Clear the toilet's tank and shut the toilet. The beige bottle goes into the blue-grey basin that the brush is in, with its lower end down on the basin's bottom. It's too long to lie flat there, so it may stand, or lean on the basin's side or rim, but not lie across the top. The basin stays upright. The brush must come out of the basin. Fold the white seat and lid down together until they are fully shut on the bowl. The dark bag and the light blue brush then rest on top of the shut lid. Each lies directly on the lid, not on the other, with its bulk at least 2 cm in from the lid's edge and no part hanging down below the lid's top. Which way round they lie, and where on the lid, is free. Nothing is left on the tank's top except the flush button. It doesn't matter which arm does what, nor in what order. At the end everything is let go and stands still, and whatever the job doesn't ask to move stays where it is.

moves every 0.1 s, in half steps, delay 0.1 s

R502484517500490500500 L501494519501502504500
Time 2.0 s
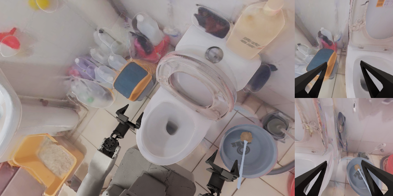C576 R544732205542538582588502453089e467719067 L435734260544540580588500452089e366718119

R508472533498480500500 L502488542503504511500
R513456545499474498500 L509478564506506516500
R523444549499474496500 L509472577508506518500
R520452544499478498500 L508476572506506516500
R518456544499478498500 L509474570504506516500
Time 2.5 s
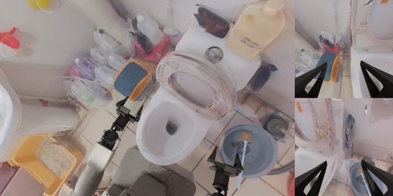C576 R544726213525540588596503471089e481722070 L436730271543542580585511449089e364722132

R515456545499476498500 L507476572504506517500
R517454546499476498500 L507474576506506518500
R522454545499476498500 L507472578508506518500
R520456544499476498500 L507474578507508520500
R520458544499478498500 L507474576505508520500
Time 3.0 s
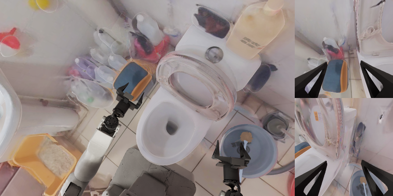C576 R544715223504541591600504494089e502723078 L438724287541546579579526444089e361724154

R520456544499478498500 L503470579508506518500
R515454545499476498500e609478540 L505468580508506518500
R519454546499476498500e612470539 L506474576506506518500
R525450548499474496500 L503472577506506518500
R528446552499474496500 L503470579508504518500
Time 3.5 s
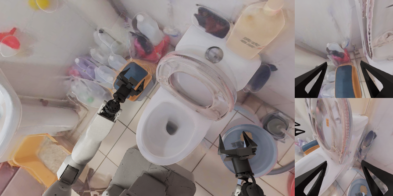C576 R545705233482542589598506517089e526719087 L441718304539549578569541440089e357721177

R524454545499480496500 L502474565506504516500
R523450547499478498500 L500480548503502511500
R520448551498472500500e598444560 L499486537502502507500
R520458542499478498500e587446549 L500496525
R531442547501478496500e586440559 L500498515e515502508
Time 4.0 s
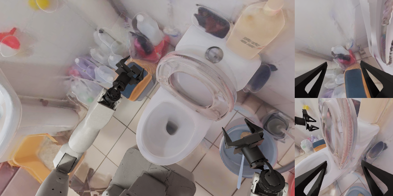C576 R545697243462544581592508539089e545710100 L441714316537550579562550439089e355716192

R532438553501474496500 L500500506e517506498
R525448548500478498500e564446566 L503502503
R524444553500474498500e563438576 L503502503
R522438559500470498500
R523446547501478496500e544446571
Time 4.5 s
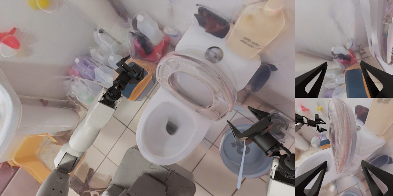C576 R547688252447544572582508556089e559700111 L442714317537550578561551439089e356716192

R501466552500474498500e530454578
R484488554500472498500
R487498544500482498500
R483498535502490499500 Le514506495
R481508526502492499500 Le514508493
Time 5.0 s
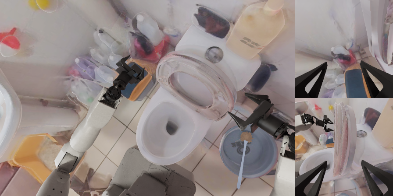C576 R545685262432545558568510573089e565691128 L442714317537550578561550439089e357717192

R481510524500492498500
R486506523
R491502518502496500500
R494502515
R498502516
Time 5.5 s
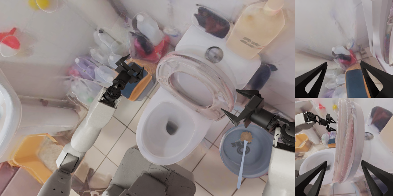C576 R540688265428545553563510577089e564691133 L441713318536550579562550440089e358717192

R494502515 Le514508493
R492502515 Le517508492
R495502513
R501502511
R504498509 L496500501
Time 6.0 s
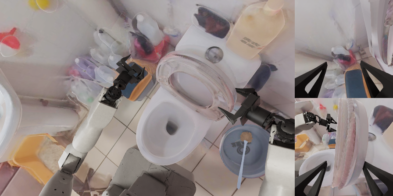C576 R537689267427544552562510578089e562692134 L442714317537550578562550439089e360718191

R506498508
R506498508
R506498508
R504496507
R503496505
hold
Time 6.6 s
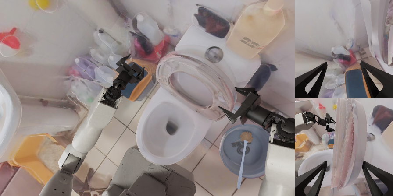C576 R538689268428545553563510577089e562692135 L442714317537550578562550439089e360718191

hold
hold
R488494482503500497500
R476490465508500494500
R458490444510496492500
R452496428510492494500
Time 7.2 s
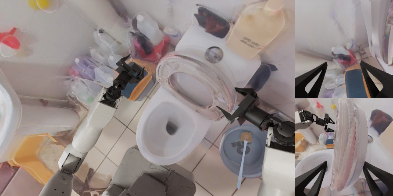C576 R536687266432545557565503576089e562693132 L442714317537550578562550439089e360718191

R460500445507492498500
R458506446507494498500 Le514506493
R454506439508494494500 Le517508492
R443510426508492492500
R437516422508488492500 L502502499
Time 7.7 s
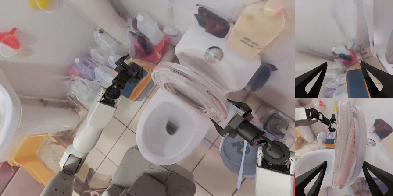C576 R528684254434543562564490576089e562696118 L441713318536550579562551440089e362719190

R441522425510492492500 L500500500
R443528426510494492500
R454528445503492495500
R454532445501492494500 Le519508490
R451528440506494491500 Le523510489
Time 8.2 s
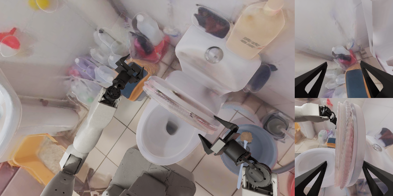C576 R518685240435541563560477577089e562697103 L441713318537550579561551439089e362719190

R449530431511496488500
R460526445506494493500
R463530449506494493500e487504447
R465530450511496490500
R461536443513498489500 Le518508492
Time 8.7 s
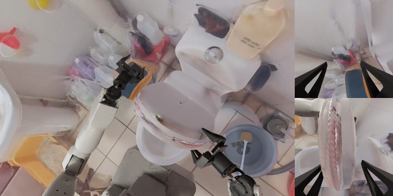C576 R508691228436541565554465576090e560698090 L442714317537550579562550439089e365720188

R470526457508498494500 Le523508491
R475528461508498492500 L512492501500502502500
R473526460516500487500 L524484504499508506500
R471534451516502486500 L524474510498508508500
R473534458506498493500 L506470516e517496523
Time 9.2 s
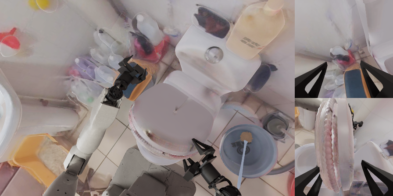C576 R499698218438539569549451572090e556696076 L446714316539552576558550436089e367720190

R474536463506498491500 L513462522502506507500e519492532
R477530467516500487500 L537460518500512508500
R473540460518500486500 L551452517498516510500
R477534467508500494500 L523452522502508507500
R479536470508500492500 L515448529502508507500
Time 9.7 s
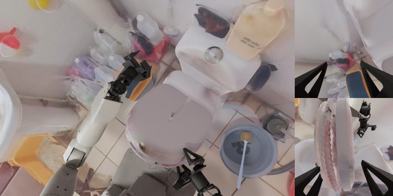C576 R491709207440539570542440568090e554693065 L454706319543555571548553430089e368717200

R482530473518500488500 L529454524499512512500e523476555
R476540465518500488500 L544450523498514514500e531470566
R484532475510502494500 L531448522503508505500
R485536478510500492500 L530450520500510506500
R484534482518500488500 L534456519497514512500
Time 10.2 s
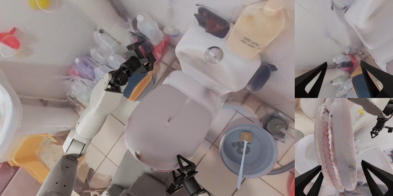C576 R486720200443539572536432564090e550691057 L461696323545558568538556427089e371711212

R479546476518502488500 L543446525499514512500e538462561
R488532482510502494500 L524442527503506505500e544482536
R489532485512500493500 L529444524503508505500
R486534488519500488500 L546458514498516510500
R483548485519502488500e464514480 L551452519499518512500
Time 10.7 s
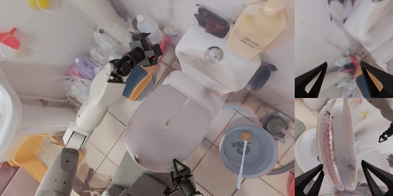C576 R482732193445537575526422557090e547690052 L468687327547563562526557422089e376704223

R489528493512502495500 L525444525502508507500e543472536
R491524496511502497500 L522438528502508507500e547470535
R486528497518500492500 L542448521498514510500
R485542492519502490500 L563452514495520511500
R487538495521502491500 L558432525499518510500
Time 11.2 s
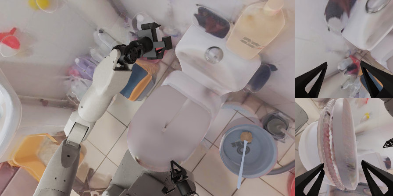C576 R479746189449535579516414549090e541693049 L478681330547570553509556418089e384695234

R488530497525500490500 L555432528501518513500
R490518499520500493500 L548448522501516511500e557448537
R493516496520500493500 L555458518499520512500e564448533
R493512494525500492500 L566470515496524516500
R495508495518502494500 L552472515497516514500
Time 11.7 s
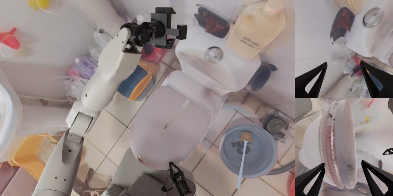C576 R478758187453529583505406535090e535696048 L491669335549575544489555417089e396681245

R506502485509502498500 L554462516499518512500
R513506472 L562470516498524516500
R512504476 L544480515499516512500
R516504469 L546476506498516510500
R521500466 L545484503497518512500
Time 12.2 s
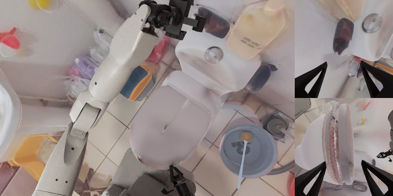C576 R479758183453521586504403525090e535695046 L505666339545583532467550420089e411666251

R520500464 L538488512497514512500
R514502469 L536480505500512508500
R510498476 L529482501500508506500
R511496480 L519486499500506506500
R511496482 L513492499499506506500e511476505
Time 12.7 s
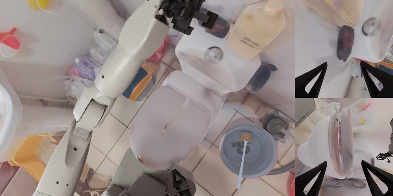C576 R482758177453521586503403525090e538690043 L513664340543586527456546423089e420658253

R511498482 L508494500499504504500e507478506
R508498484 L507488504501502504500
R508498484 L507488506501502504500
R510498484 L510488502501504504500
R507498489 L509490496
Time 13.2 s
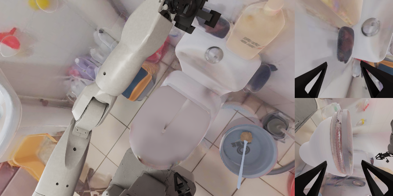C576 R484757174453521586503403525090e540686041 L514665341542588524452544424089e422654253

R504500493 L507494496
L502496499
L500496498
L500496498
L503494497
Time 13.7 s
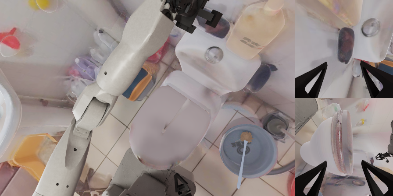C576 R484757173453521586503403526090e541685041 L515664341541588524451543424089e423653253

L502494499
hold
hold
hold
hold
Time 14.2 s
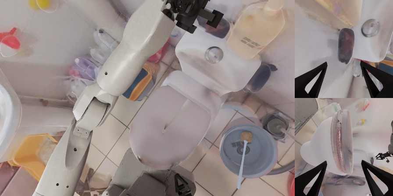C576 R485757172454522586503403526090e542685041 L516664341541588524450543425089e423653253

R523508500495496495480 L507518504
R546516497490490489480 L512536509
R567524496486486484491 L516544510
R577524499486486482500 L515544508
R575524498486486482500 L515544506
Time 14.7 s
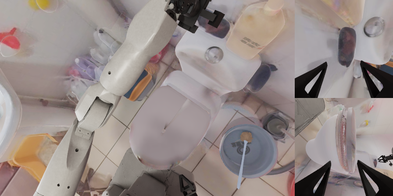C576 R493759172450530581495405532068e548681043 L518668343541588524451544425089e425653252

R571528495484484483500 L512542503
R573528496484484483500 L508540500
R577526499486486482500 L507538498
R551516501493492488500 L504526499
R548516500491490487500 L504528499
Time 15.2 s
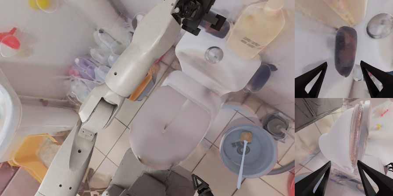C576 R510766170446546570478412542068e558674048 L520676343541588524451544425089e428655251

R557522496487486486500 L506530500
R571526497486484484500 L507534498
R558516500491490485500 L503530497
R557514502491492485500 L502528499
R559522496487488484500 L504526501
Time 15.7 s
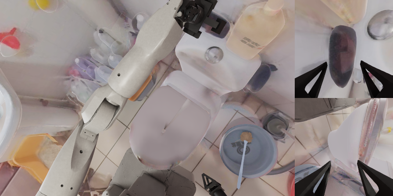C576 R523771170446558561465419547068e564671052 L521682343541588524451544425089e429656250

R567528494486484484500 L506528500
R555518502491490487500 L505524497
R555516504491492487500 L503514497498500500460
R560526499487488484500 L500506500500500500460
R568532501486484482500 L498506500500500500461
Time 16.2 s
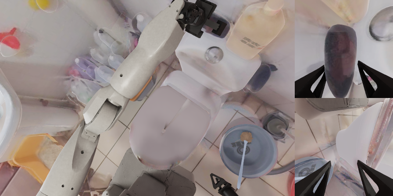C576 R534775168447568550454427551068e566670055 L522685344541588524451544425075e430657249

R552522505493492488500 L499506498500500500471
R548518508492492490500 L498506500500500500471
R553528501487488486500 L498506500498500500471
R562534501486486484500 L498506500
R550522506493492488500 L498504500
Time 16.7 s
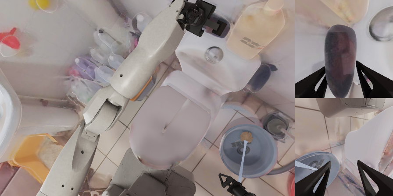C576 R549783166451580534438441552068e568673061 L522685343541588524451544425065e430657249

R547522510492492490500e514504533 L498504500
R555534502487488486500e516508541
R569540503484482482500
R566524515492490483500
R560518523495492486500 L497492497
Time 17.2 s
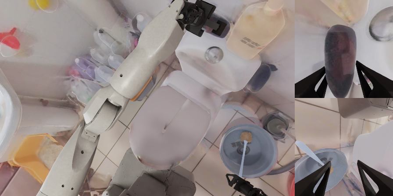C576 R559791163456588521428452551068e569676067 L522685343542588524451544425065e430657249

R551530509491488487500e515508547 L495480497
R558544500485486486500e516510558 L491472494
R553526509489490487500e516502550 L494474500
R569522522491490485500e513506553 L492456498
R577522524490488483500 L488440491
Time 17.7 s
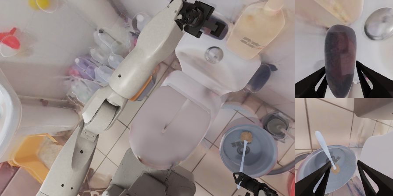C576 R573799163466593509419466547068e572679077 L520684341540589522449542424065e428658250

R572530518488486482500 L486428488
R538520514494492490500 L492442498
R520516511495494495500e510498535 L486458488
R517516504495494495500e514492534 L481464477
R529512509496494493500 L478466474
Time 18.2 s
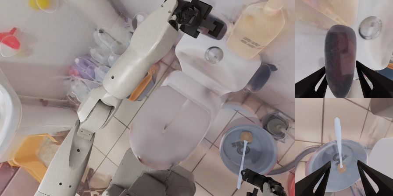C576 R583806164474597499412477542068e573681086 L517675337540589523449542425065e423659251

R542498523498498491500 L480474482
R528498521500498494500 L485478488
R511502507e511488521 L490478489
R497504503e514484520 L492478490
R503498505 L492476492e475494510
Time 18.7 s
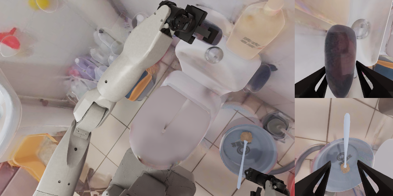C576 R589808164478597495411482541068e574680091 L513674332539589522449542425065e416663251

R514490518 L491478494e475492510
R510490519 L488476497
R503498505 L491474496
Re510488511 L497478497
Re510488511 L500482502
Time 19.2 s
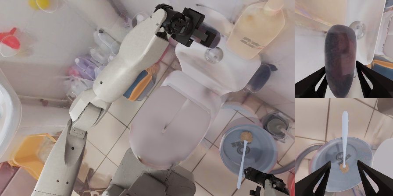C576 R589807166478597497411481541068e575679093 L511672329540589522449542425065e412664252

R508492508 L501484504
R511490513 L501484504
R501502494 L501484504
R495508488 L501488502
R494506492 L501488502
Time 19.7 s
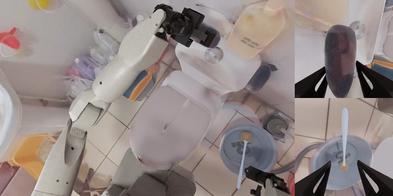C576 R589807167478598497411481541068e577678094 L511672329540589522450542425065e411664252

L501490502
L501494502
hold
hold
hold
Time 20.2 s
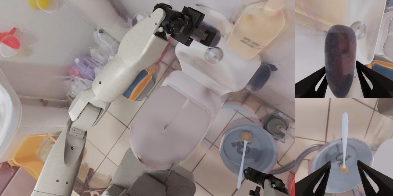C576 R589808166478597496411481541068e576678094 L511670329541588523450543425064e411664252

hold
R496522501500500500483 L491506477500496500490
R487544501500502500483 L482512456500494500490
R484560500500502502491 L473520437500494502490
R468566504 L467534434499492504490
R465570501e479534542 L465532433500492502490e432530493
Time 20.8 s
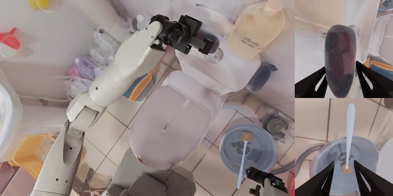C576 R591814166480598497411483543050e574682097 L508670321540588525454544423064e405668252

R475546500e490518532 L478522457e446510501
R484530506500500500500 L473518458500496502490
R498522522 L471510453502492500490
R498532510 L470516431500494500490
R491528496 L478524449
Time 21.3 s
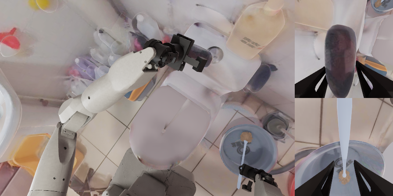C576 R585824167478598498411481542050e571687103 L503673310538588529458544421064e394672251

R484528496 L474532454498496501490e454510493
R482530498e489514526 L470532447500492502490e448510493
R479536501e486516531 L462526437500492500490
R489522503 L476520457
R498504514502502500460 L477534459500496502490
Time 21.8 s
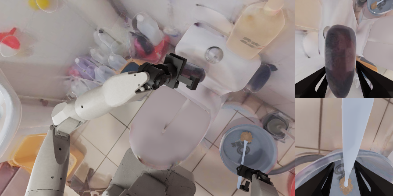C576 R583833164479598496411483542050e568691108 L496679294537588529462543418064e382677248

R499498510501502502460 L471540453500494502490
R497500503500500502464 L466544440500494502490
R499502498498500500480 L474538456
R500500500500500500480 L476544465500496502490
R499500498500500502480 L474550463
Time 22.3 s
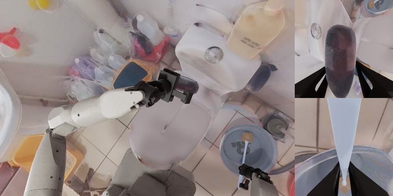C576 R583833166478598497412482543020e567692109 L490687283535588531466543416064e374682243

L469558453500496500490
L473550466
L473548468e479542460
L473550466500496500490e482554448
L471562453
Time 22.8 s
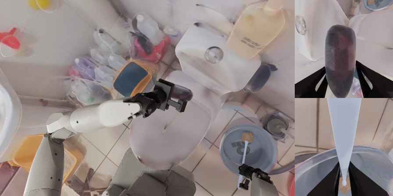C576 R583833166478598497412481543020e567692109 L484696277534588534470545416064e367688237

L482564448493500502490
R498486500 L479560453493498502490e487548445
R499474498 L476552463e485552438
R496466499 L473558454500496500490
R508474500 L481556454
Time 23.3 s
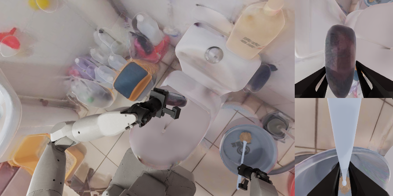C576 R581830166476597496412480542020e569690107 L478707269533587535473545415064e362699224

R509460498 L481554454
R505442497 L477550461500498498490e486548424
R501428496 L470556457500496498490e487558406
R508452500e528456480 L480556456e499554413
R509454498e527456484 L488552451494500500490e503546422
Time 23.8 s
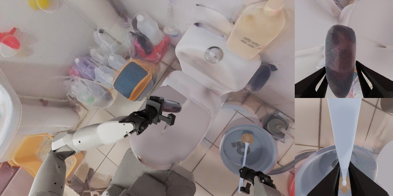C576 R581819165476597496412480543020e574682100 L472718263532587537475545415064e358707211

R510446502 L492540459
R497440514 L492526475
R504448507 L491516485e512528445
R509468498 L493514488e523534440
R505476495 L503512480
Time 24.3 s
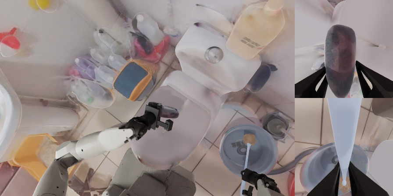C576 R580809165477597497412480542020e579674096 L469725257531588535474544414063e358714199

R500478498 L510514469494502500490
R500478502 L502504490e528520464
R503480505 Le534524457
R503482503 L508502492
R504482501 L510512476494504499490
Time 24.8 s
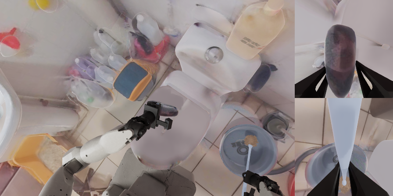C576 R581804164477597496412481543020e580671093 L468724259530587539477546414063e363719190

R503482503 L496502501e523516467
R503484503 L492494515e530518462
R503492503e508488502 L505498497
R501496502e505490505 L508506484
R504496507 L496502501
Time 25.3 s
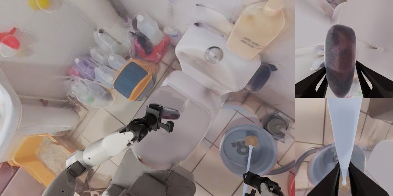C576 R581801163477597495412481543020e581668092 L470726254532588534475543413063e367722186

R505494512 L494498509
R504496509 L497498505
R502498507
R501498504
hold
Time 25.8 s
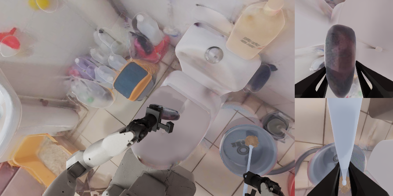C576 R581801164477597496412481543020e582668093 L470726255532588534475543413063e367722185

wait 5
R490482506503502497490 L500522500
R476462513505506495490 L500542500
R465446518507508498490 L499548496
R462442513507510498490 L500546494e517514457
R462444511507510496490 L500536498e522514456
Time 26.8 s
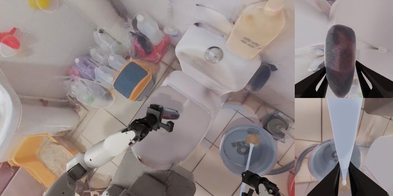C576 R577793168480598501413482547020e583664089 L469733255531588535475543413063e367723180

R460442512507508496490 L505526497
R462442513505508495490 L503524495
R459442514507510496490 L500520498
R473462510505506497490 L500514500e513506481
R475460510505506497490 L500506498500502500528e515506481
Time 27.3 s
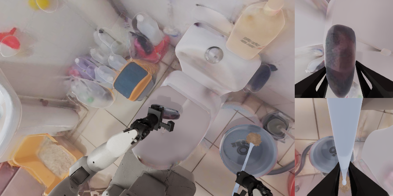C576 R567778172485598509417483553020e584657082 L469738255531588535475544413063e370725174

R470452513505508495490 L503504497498500500528
R464438520507508496490 L501502496498500500524
R473458516507504498490 L500502498500500500506
R476460514505506495490
R468454512505508495490 Le511504490
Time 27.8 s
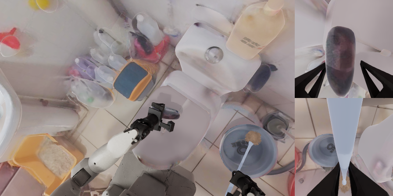C576 R560767176489598514419483556020e585653080 L470738255532588535475544413089e372726172

R463442515507510496490 Le511504488
R471458517506504500490 L501502496
R476460514505504497490 L499488496
R472452513505508495490 L495472497
R464440520508510494490 L497460497
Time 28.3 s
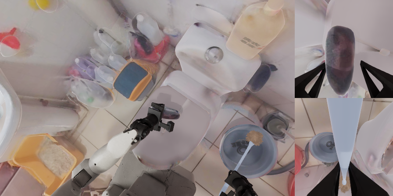C576 R554756179495598519424484563020e585650078 L469737254532588534475543413089e373726171

R468456519507504498490 L497472503
R460452521507508496490 L494442500
R442438526508512494490 L487410493
R425442535510510494490 L492400515508500500500
R418458539511504499490 L498420541513500499500
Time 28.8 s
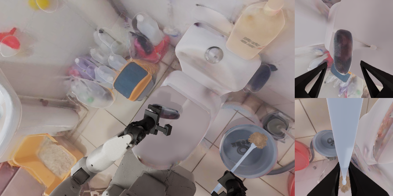C576 R545742183504597524430485570020e586649079 L467724252532589533474542413089e372725176

R422474532506504500490 L500438549512498501500e524492545
R452486519e494536523 L498462531506498501500e520496526
R454486519505502497490e492538523 L504468540510498501500
R439486520505504497490 L506468557512498501500
R422488513502506499490 L505464569514498502500
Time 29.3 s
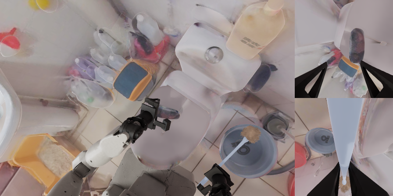C576 R533734191509595530433484573020e585657087 L468712260531586541475549416089e375723186

R437488519 L504468550512500501500
R443496523506498500490 L503472544510500502500
R441506522503502497490 L502474550512498503500
R427510527502504499490 L503470563514498503500
R435510521 L501474544510498501500e501486537
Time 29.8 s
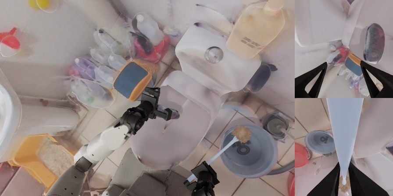C576 R519733196513594531436484575020e583667096 L469706273529582549475556421089e379721194

R439508520504498501490 L501482529506498501500e495488530
R441508520503502497490 L498488524506500501500
R428510525502502499490 L500490525
R434506523 L500490516
R441506520504500501490e467546539 L502494509
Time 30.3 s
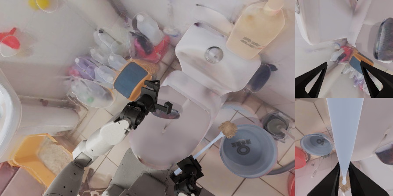C576 R504734201513593533437482576020e577679110 L469702280529580553475560424089e379719199

R441508520505504497490e461550548 L501496504
R422512523 L499498504
R433508518501498502490 L499498504e494496509
R441504520504500499490 Le494494509
R442506525505504497490 L497498505
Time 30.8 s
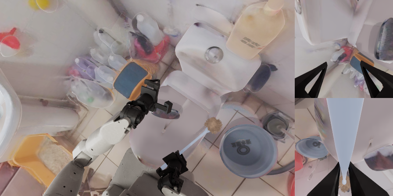C576 R490736205514593535438481576020e569688121 L469701280529580553474560424089e379719200

R427508527502502499490
R437504521e469518558
R448518520504500501490e473512551
R456530528
R450536535503502497490
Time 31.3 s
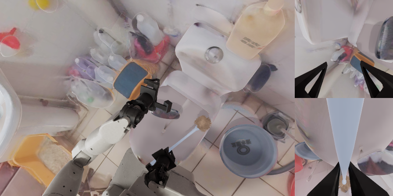C576 R478738208516592536440480578020e561694132 L469701281528580554474560424089e378718201

R447542530
R455548524
R473546508
R487538501
R498522500500498500536e500500500
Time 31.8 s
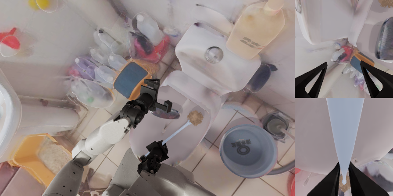C576 R469749215518591536441481578020e552700139 L469701281529579554475560424089e378718201

R498506501502498500536e503496503
R498502500500498500530
R500506494499500498509
R500508492
R500508492
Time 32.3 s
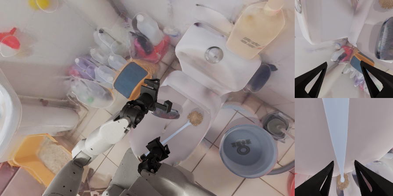C576 R469749217517591539441478577053e552700139 L469701281529579554475560424089e378718201

R500506494
R498488491
R497472489
R493472494
R491470502
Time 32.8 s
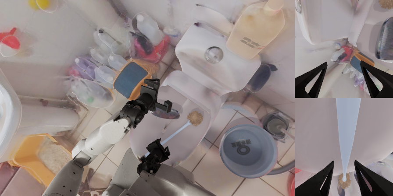C576 R469749214519591536441482578053e552699140 L469701281529579554475560424089e378718201

R493472502 Le492496506
R493472504 Le492496506
R492472506
R494474507e508486517
R495476505e510484517
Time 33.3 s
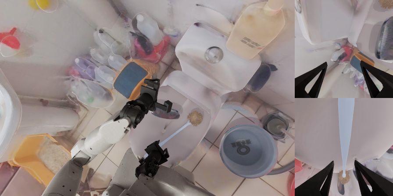C576 R469744213519591536441482579053e553698141 L469701281528579554474560424089e377718202

R496474507
R495478505
R493486504
R495490505
R496492507
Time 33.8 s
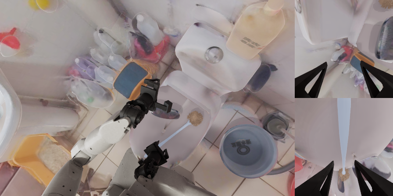C576 R469741212519591536441482578053e554696143 L469701281528579554474560424089e377718202

R496492507
R497492505
R497492505
R497494505
R497496505
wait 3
R518484502506502510536
R538470505510504517536
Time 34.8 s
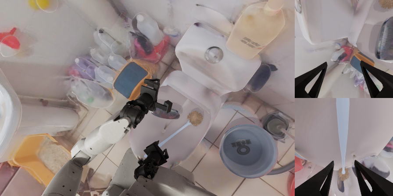C576 R468740213517591537441479578060e555696142 L469701281528579554474560424089e377718202

R569456503514508524522
R587458497515510529500
R584458494515508531500e575454385
R566470490511506521500e553462412
R566464492511506521500e548460409
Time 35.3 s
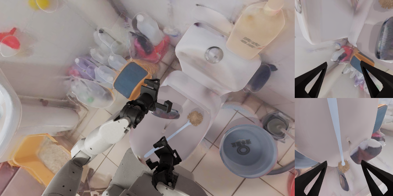C576 R480728217500587549452457576088e567689126 L469701281528579554474560424089e377718202

R548480491507504514500
R551478492508506517500
R533486492505502514500
R547472495510504517500
R538484495507504514500
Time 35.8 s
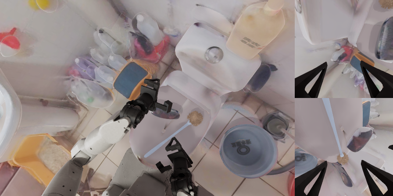C576 R490720218489581558462443573088e574682111 L469701281528579554474560424089e377718202

R558474498510506517500
R537486491505502514500
R551474494510504519500
R567462496513506528500
R587452499517510531500
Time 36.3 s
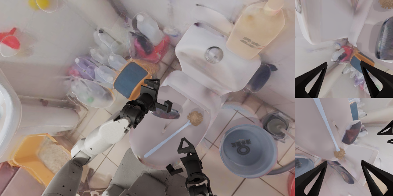C576 R501711219476571567477429567088e580672097 L469701281528579554474560424089e377718202

R594456495515510529500
R590458496515508529500
R585458499515510531500
R582456500515510531500
R566456515513514528500
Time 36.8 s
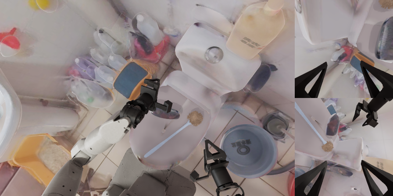C576 R519696221465550579503416555088e584656080 L469701281528579554474560424089e377718202

R552458530512518528500e497498489
R539454541513518530500e495520505
R527458542512518532500
R530462535512516534500
R543452534516516533500
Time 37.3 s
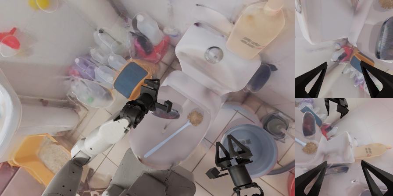C576 R533681230468528590536415539088e584654078 L469701281528579554474560424089e377718202

R543448542515520531500
R529454549511522530500
R509454562509522531500
R497454569509522531500
R494448573509524531500
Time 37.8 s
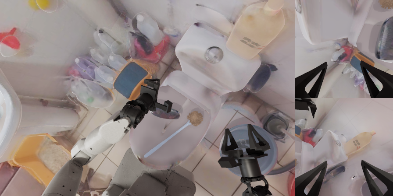C576 R542669243482512598563426521088e582663085 L469701281528579554474560424089e377718202

R497448569509524529500
R495466544506514518500
R497470543506514518500e472556555
R503480530503512513500e476544539
R504470542506516518500e469552558
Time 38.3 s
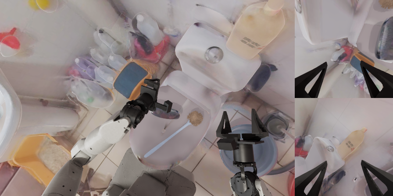C576 R542659255497504600578438505088e577677100 L469701281528579554474560424089e377718202

R494484533504510516500
R490478541504510517500
R498478532503510513500
R506468543506516516500
R499474535504512516500
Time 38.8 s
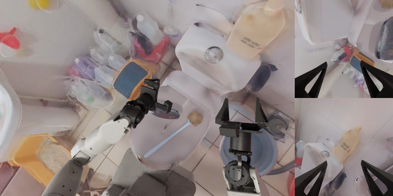C576 R543654264508502600585448494088e570687113 L469701281528579554474560424089e377718202

R492468548505514522500
R497458561508520527500
R504448573509528531500e417548623
R493442583510528534500e402544642
R494440589509530537500e391534652
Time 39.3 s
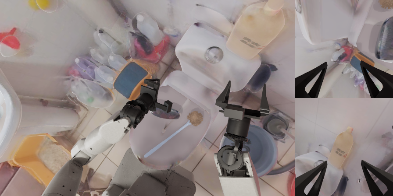C576 R544647274522500598590462479088e561695128 L469701281528579554474560424089e377718202

R496434596510532542500e380522664
R497428602511536544500e369506675
R493424608511538546500e354492684
R489426607511536546500e349482678
R488430604510534544500e345472671
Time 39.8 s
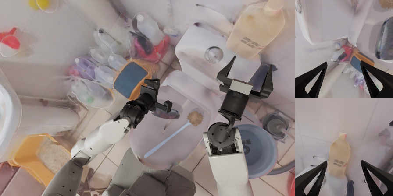C576 R546637288540500592590482461088e545699152 L469701281528579554474560424089e377718202

R486446581508526535500e375474635
R482460562506518526500e405476600
R481476543501510519500e434482566
R482488522500502508500e465490532
R490498508
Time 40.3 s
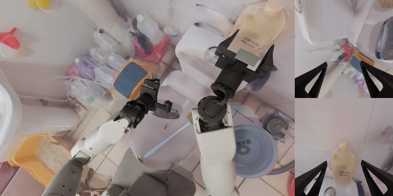C576 R544628301552505585585501448088e526696173 L469701281528579554474560424089e377718202

R507506498
R507506498
R504506499
R502506499
R502504499
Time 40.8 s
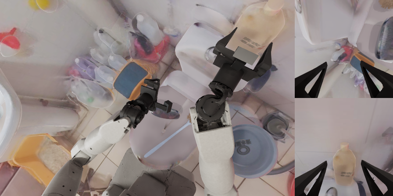C576 R544627301552505585585501448088e525695174 L469701281528579554474560424089e377718202

R502504500
hold
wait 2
R512500519
R526502537
R540502555
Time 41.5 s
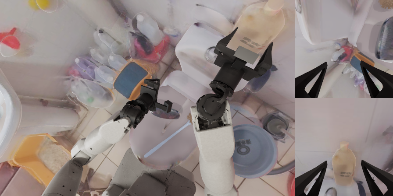C576 R545629303553505585585501447088e526695174 L469701281528579554474560424089e377718202

R542494560
R530490543e499474527
R527492540e496476526
R526498546
R519500554
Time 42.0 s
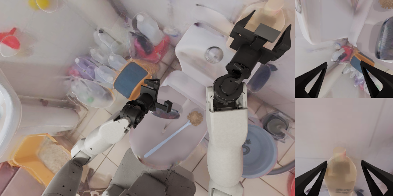C576 R556629313554505584584500446088e528689179 L469701281528579554474560424089e377718202

R521494547
R512490526502500500460
R501490511502500500460
R500494502502502500460
R498496501502500500460
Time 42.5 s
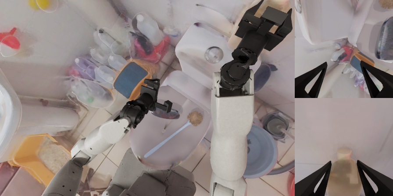C576 R560630322553506585585500447067e528683183 L469701281528579554474560424089e377718202

R496494501502500500460
R496494501502500500460
R491478496
R488462491
R486454466
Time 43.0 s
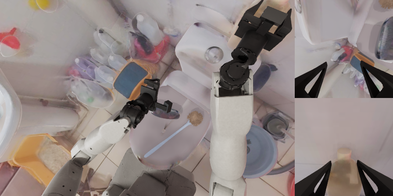C576 R559630322553507584584500447066e528684183 L469701281528579554474560424089e377718202

R486442443
R493446430
R495468437
R504488445
R503492455
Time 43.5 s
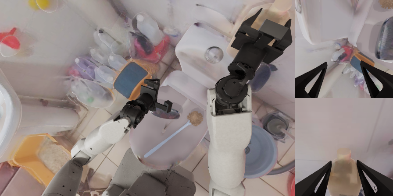C576 R555622310552507585585501448065e528687180 L469701281528579554474560424089e377718202

R500486469
R499482473
R502480476e518502488
R500484477e518502488
R505484479
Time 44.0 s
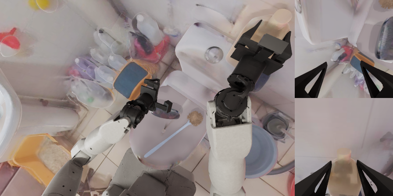C576 R554622304552507585585501448065e529690177 L469701281528579554474560424089e377718202

R506482477
R501484480
R501484480
R502484484
R504486491
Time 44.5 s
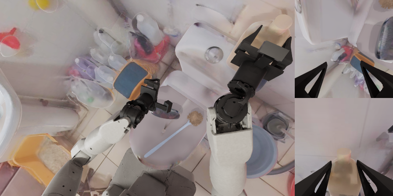C576 R554621300552507585585501448065e531691175 L469701281528579554474560424089e377718202

R504486493
R503486495
R503486495
R503486495
R503488495
R503492497
R500494498
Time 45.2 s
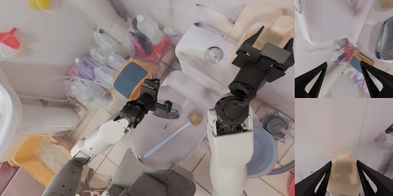C576 R554621299553506585585501447065e531692175 L469701281528579554474560424089e377718202

R500494500
R500496500
hold
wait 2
R513502483
R527504466
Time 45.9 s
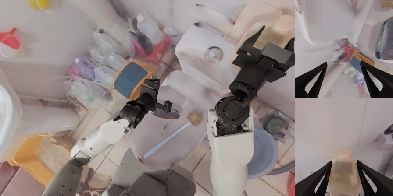C576 R555620299553506585585501447065e531691175 L469701281528579554474560424089e377718202

R544510447
R552516441
R548520442
R543518445e545514443
R541516444e548510440
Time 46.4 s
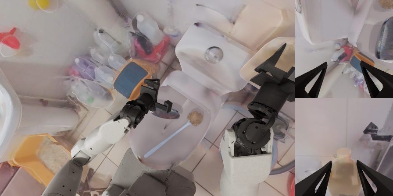C576 R565620285553505584584502446064e538695165 L469701281528579554474560424089e377718202

R548514440
R537510460
R532514463
R532516456e542502440
R537518445e552500426
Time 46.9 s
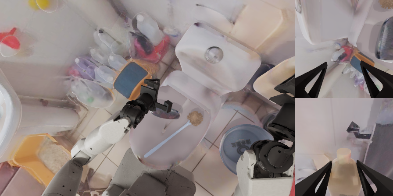C576 R575621274553505584584502447064e547696153 L469701281528579554474560424089e377718202

R538512458
R547508454
R539510452e539494436
R537516445e548490417
R535516459
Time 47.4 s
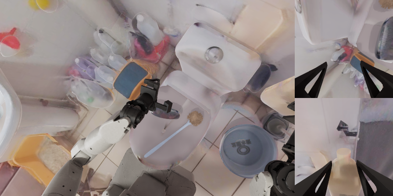C576 R582621264553505585585503447064e555696142 L469701281528579554474560424089e377718202

R545508454499504496490
R541508453e537486429
R539516444e543480412
R538516458
R542510455
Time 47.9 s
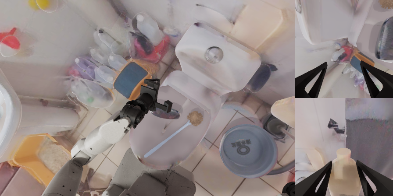C576 R592624251552505585585501448063e565692123 L469701281528579554474560424089e377718202

R537512452e529478425
R539522444e532472405
R535522459494502499490
R531532460
R519544459
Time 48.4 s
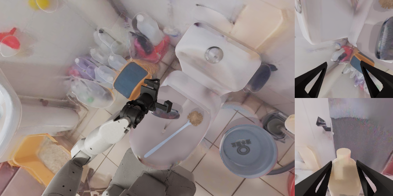C576 R601625239553505584584500446063e570688106 L469701281528579554474560424089e377718202

R516568453e495498404
R516560471494500500490e501492432
R516548469
R512518476
R517534467
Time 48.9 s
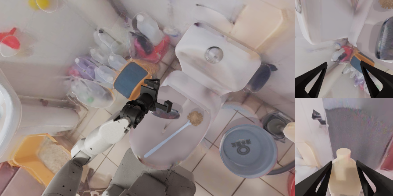C576 R603634232552505585585501448063e569688094 L469701281528579554474560424089e377718202

R512534478
R517540467
R507558471
R502570468500502498490
R490594475
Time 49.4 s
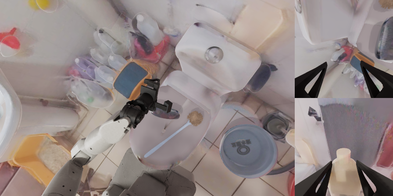C576 R606641224553503585585501447063e566689082 L469701281528579554474560424089e377718202

R491566485
R494556484e470522474
R495554480e465524468
R495572472502502499490
R494560482
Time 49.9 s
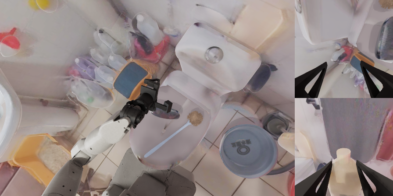C576 R605654220553502585585500447063e560692074 L469701281528579554474560424089e377718202

R494566484
R495564480
R497572472
R499558481
R496560483
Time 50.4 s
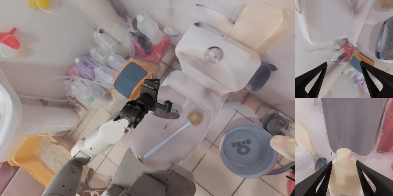C576 R602669215553501585585500447062e552695066 L469701281528579554474560424089e377718202

R495562480502500499490
R494576474e456518470
R497562481e466514479
R493564480
R491562479
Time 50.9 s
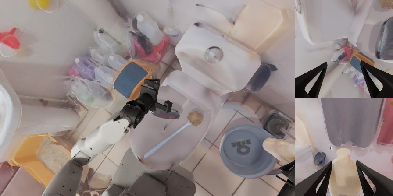C576 R600685211554502584584501446062e544699060 L469701281528579554474560424089e377718202

R497570472
R497560481
R492560482500500500490
R491560479
R493576471
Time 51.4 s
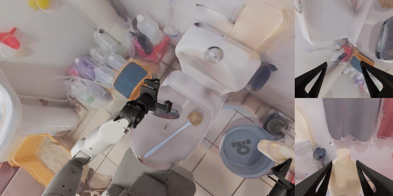C576 R599697206554499584584501446062e538700056 L469701281528579554474560424089e377718202

R497560479e468512488
R495558480e468514490
R493558480
R492576473
R495560480
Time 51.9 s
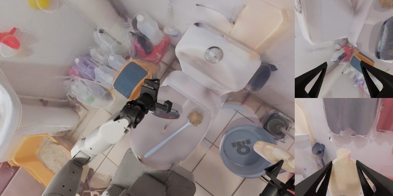C576 R597710202554498584584501446062e532703054 L469701281528579554474560424089e377718202

R495556478500500500490
R493558478
R492574475
R495560480
R492558483e473514501
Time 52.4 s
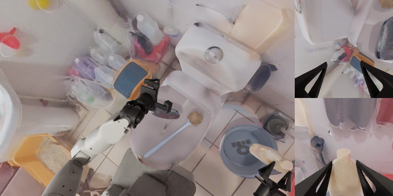C576 R596723198553497584585500447062e528703052 L469701281528579554474560424089e377718202

R493560488e471518509
R497576487
R498556491
R496552493
R498554493503498497490
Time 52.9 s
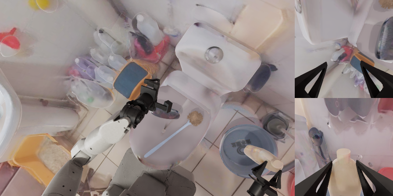C576 R594740194554499584584501446062e522707054 L469701281528579554474560424089e377718202

R501572490
R502552490
R499552496
R495558503
R502576500
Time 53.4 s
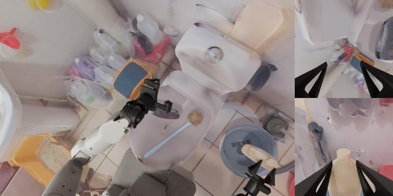C576 R594752193553498585585500447062e519710057 L469701281528579554474560424089e377718202

R505550497
R500548500e481520526
R496558501e479522534
R502576499
R498554500
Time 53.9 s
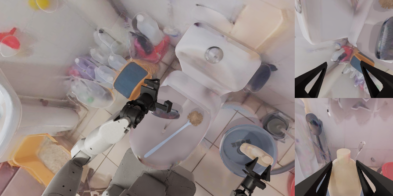C576 R595768193553497585585499447062e517715065 L469701281528579554474560424089e377718202

R496552501
R498558501
R504562501
R502552499e481518541
R498542501e478518538
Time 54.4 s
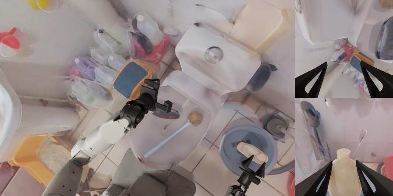C576 R594782192553498585585499447061e514719074 L469701281528579554474560424089e377718202

R500536498
R493536502
R493520502500500502529
R496514501500500502529
R495514497497500503525
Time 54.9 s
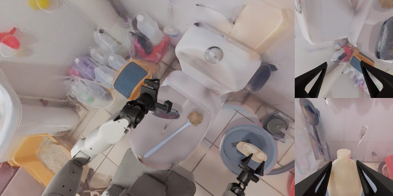C576 R595787193554496584584500446064e512722080 L469701281528579554474560424089e377718202

R494518492495500503506
R494520490
R492522490495500505500
R494514492
R488500481
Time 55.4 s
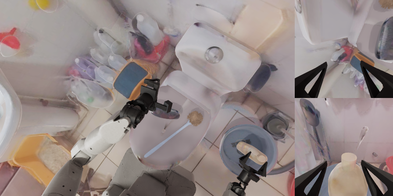C576 R595786194554495584584500446088e512722080 L469701281528579554474560424089e377718202

R481488468
R470476455
R468470448e460488436
R470452441e455480425
R466442438
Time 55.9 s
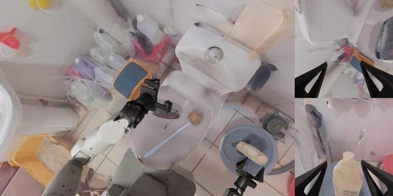C576 R591781186554496584584500446088e507719069 L469701281528579554474560424089e377718202

R450438446
R454440445
R467452452
R481462462
R490480481e485488480
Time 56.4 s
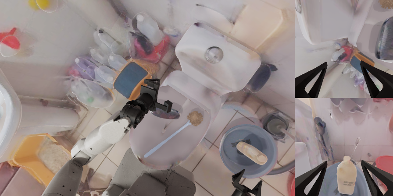C576 R581766174553497585585501447088e500712051 L469701281528579554474560424089e377718202

R496494493e489498495
hold
R497500503
R497500503
R498500501
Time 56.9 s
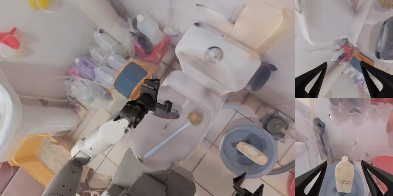C576 R582765171554497584584500446088e499710049 L469701281528579554474560424089e377718202

hold
hold
hold
hold
hold
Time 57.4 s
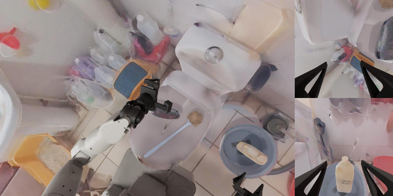C576 R581765172554497584584500446088e499710049 L469701281528579554474560424089e377718202

hold
hold
hold
hold
hold
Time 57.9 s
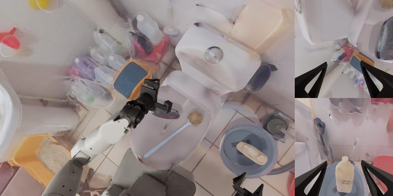C576 R581765172554497584584500446088e499710049 L469701281528579554474560424089e377718202

done
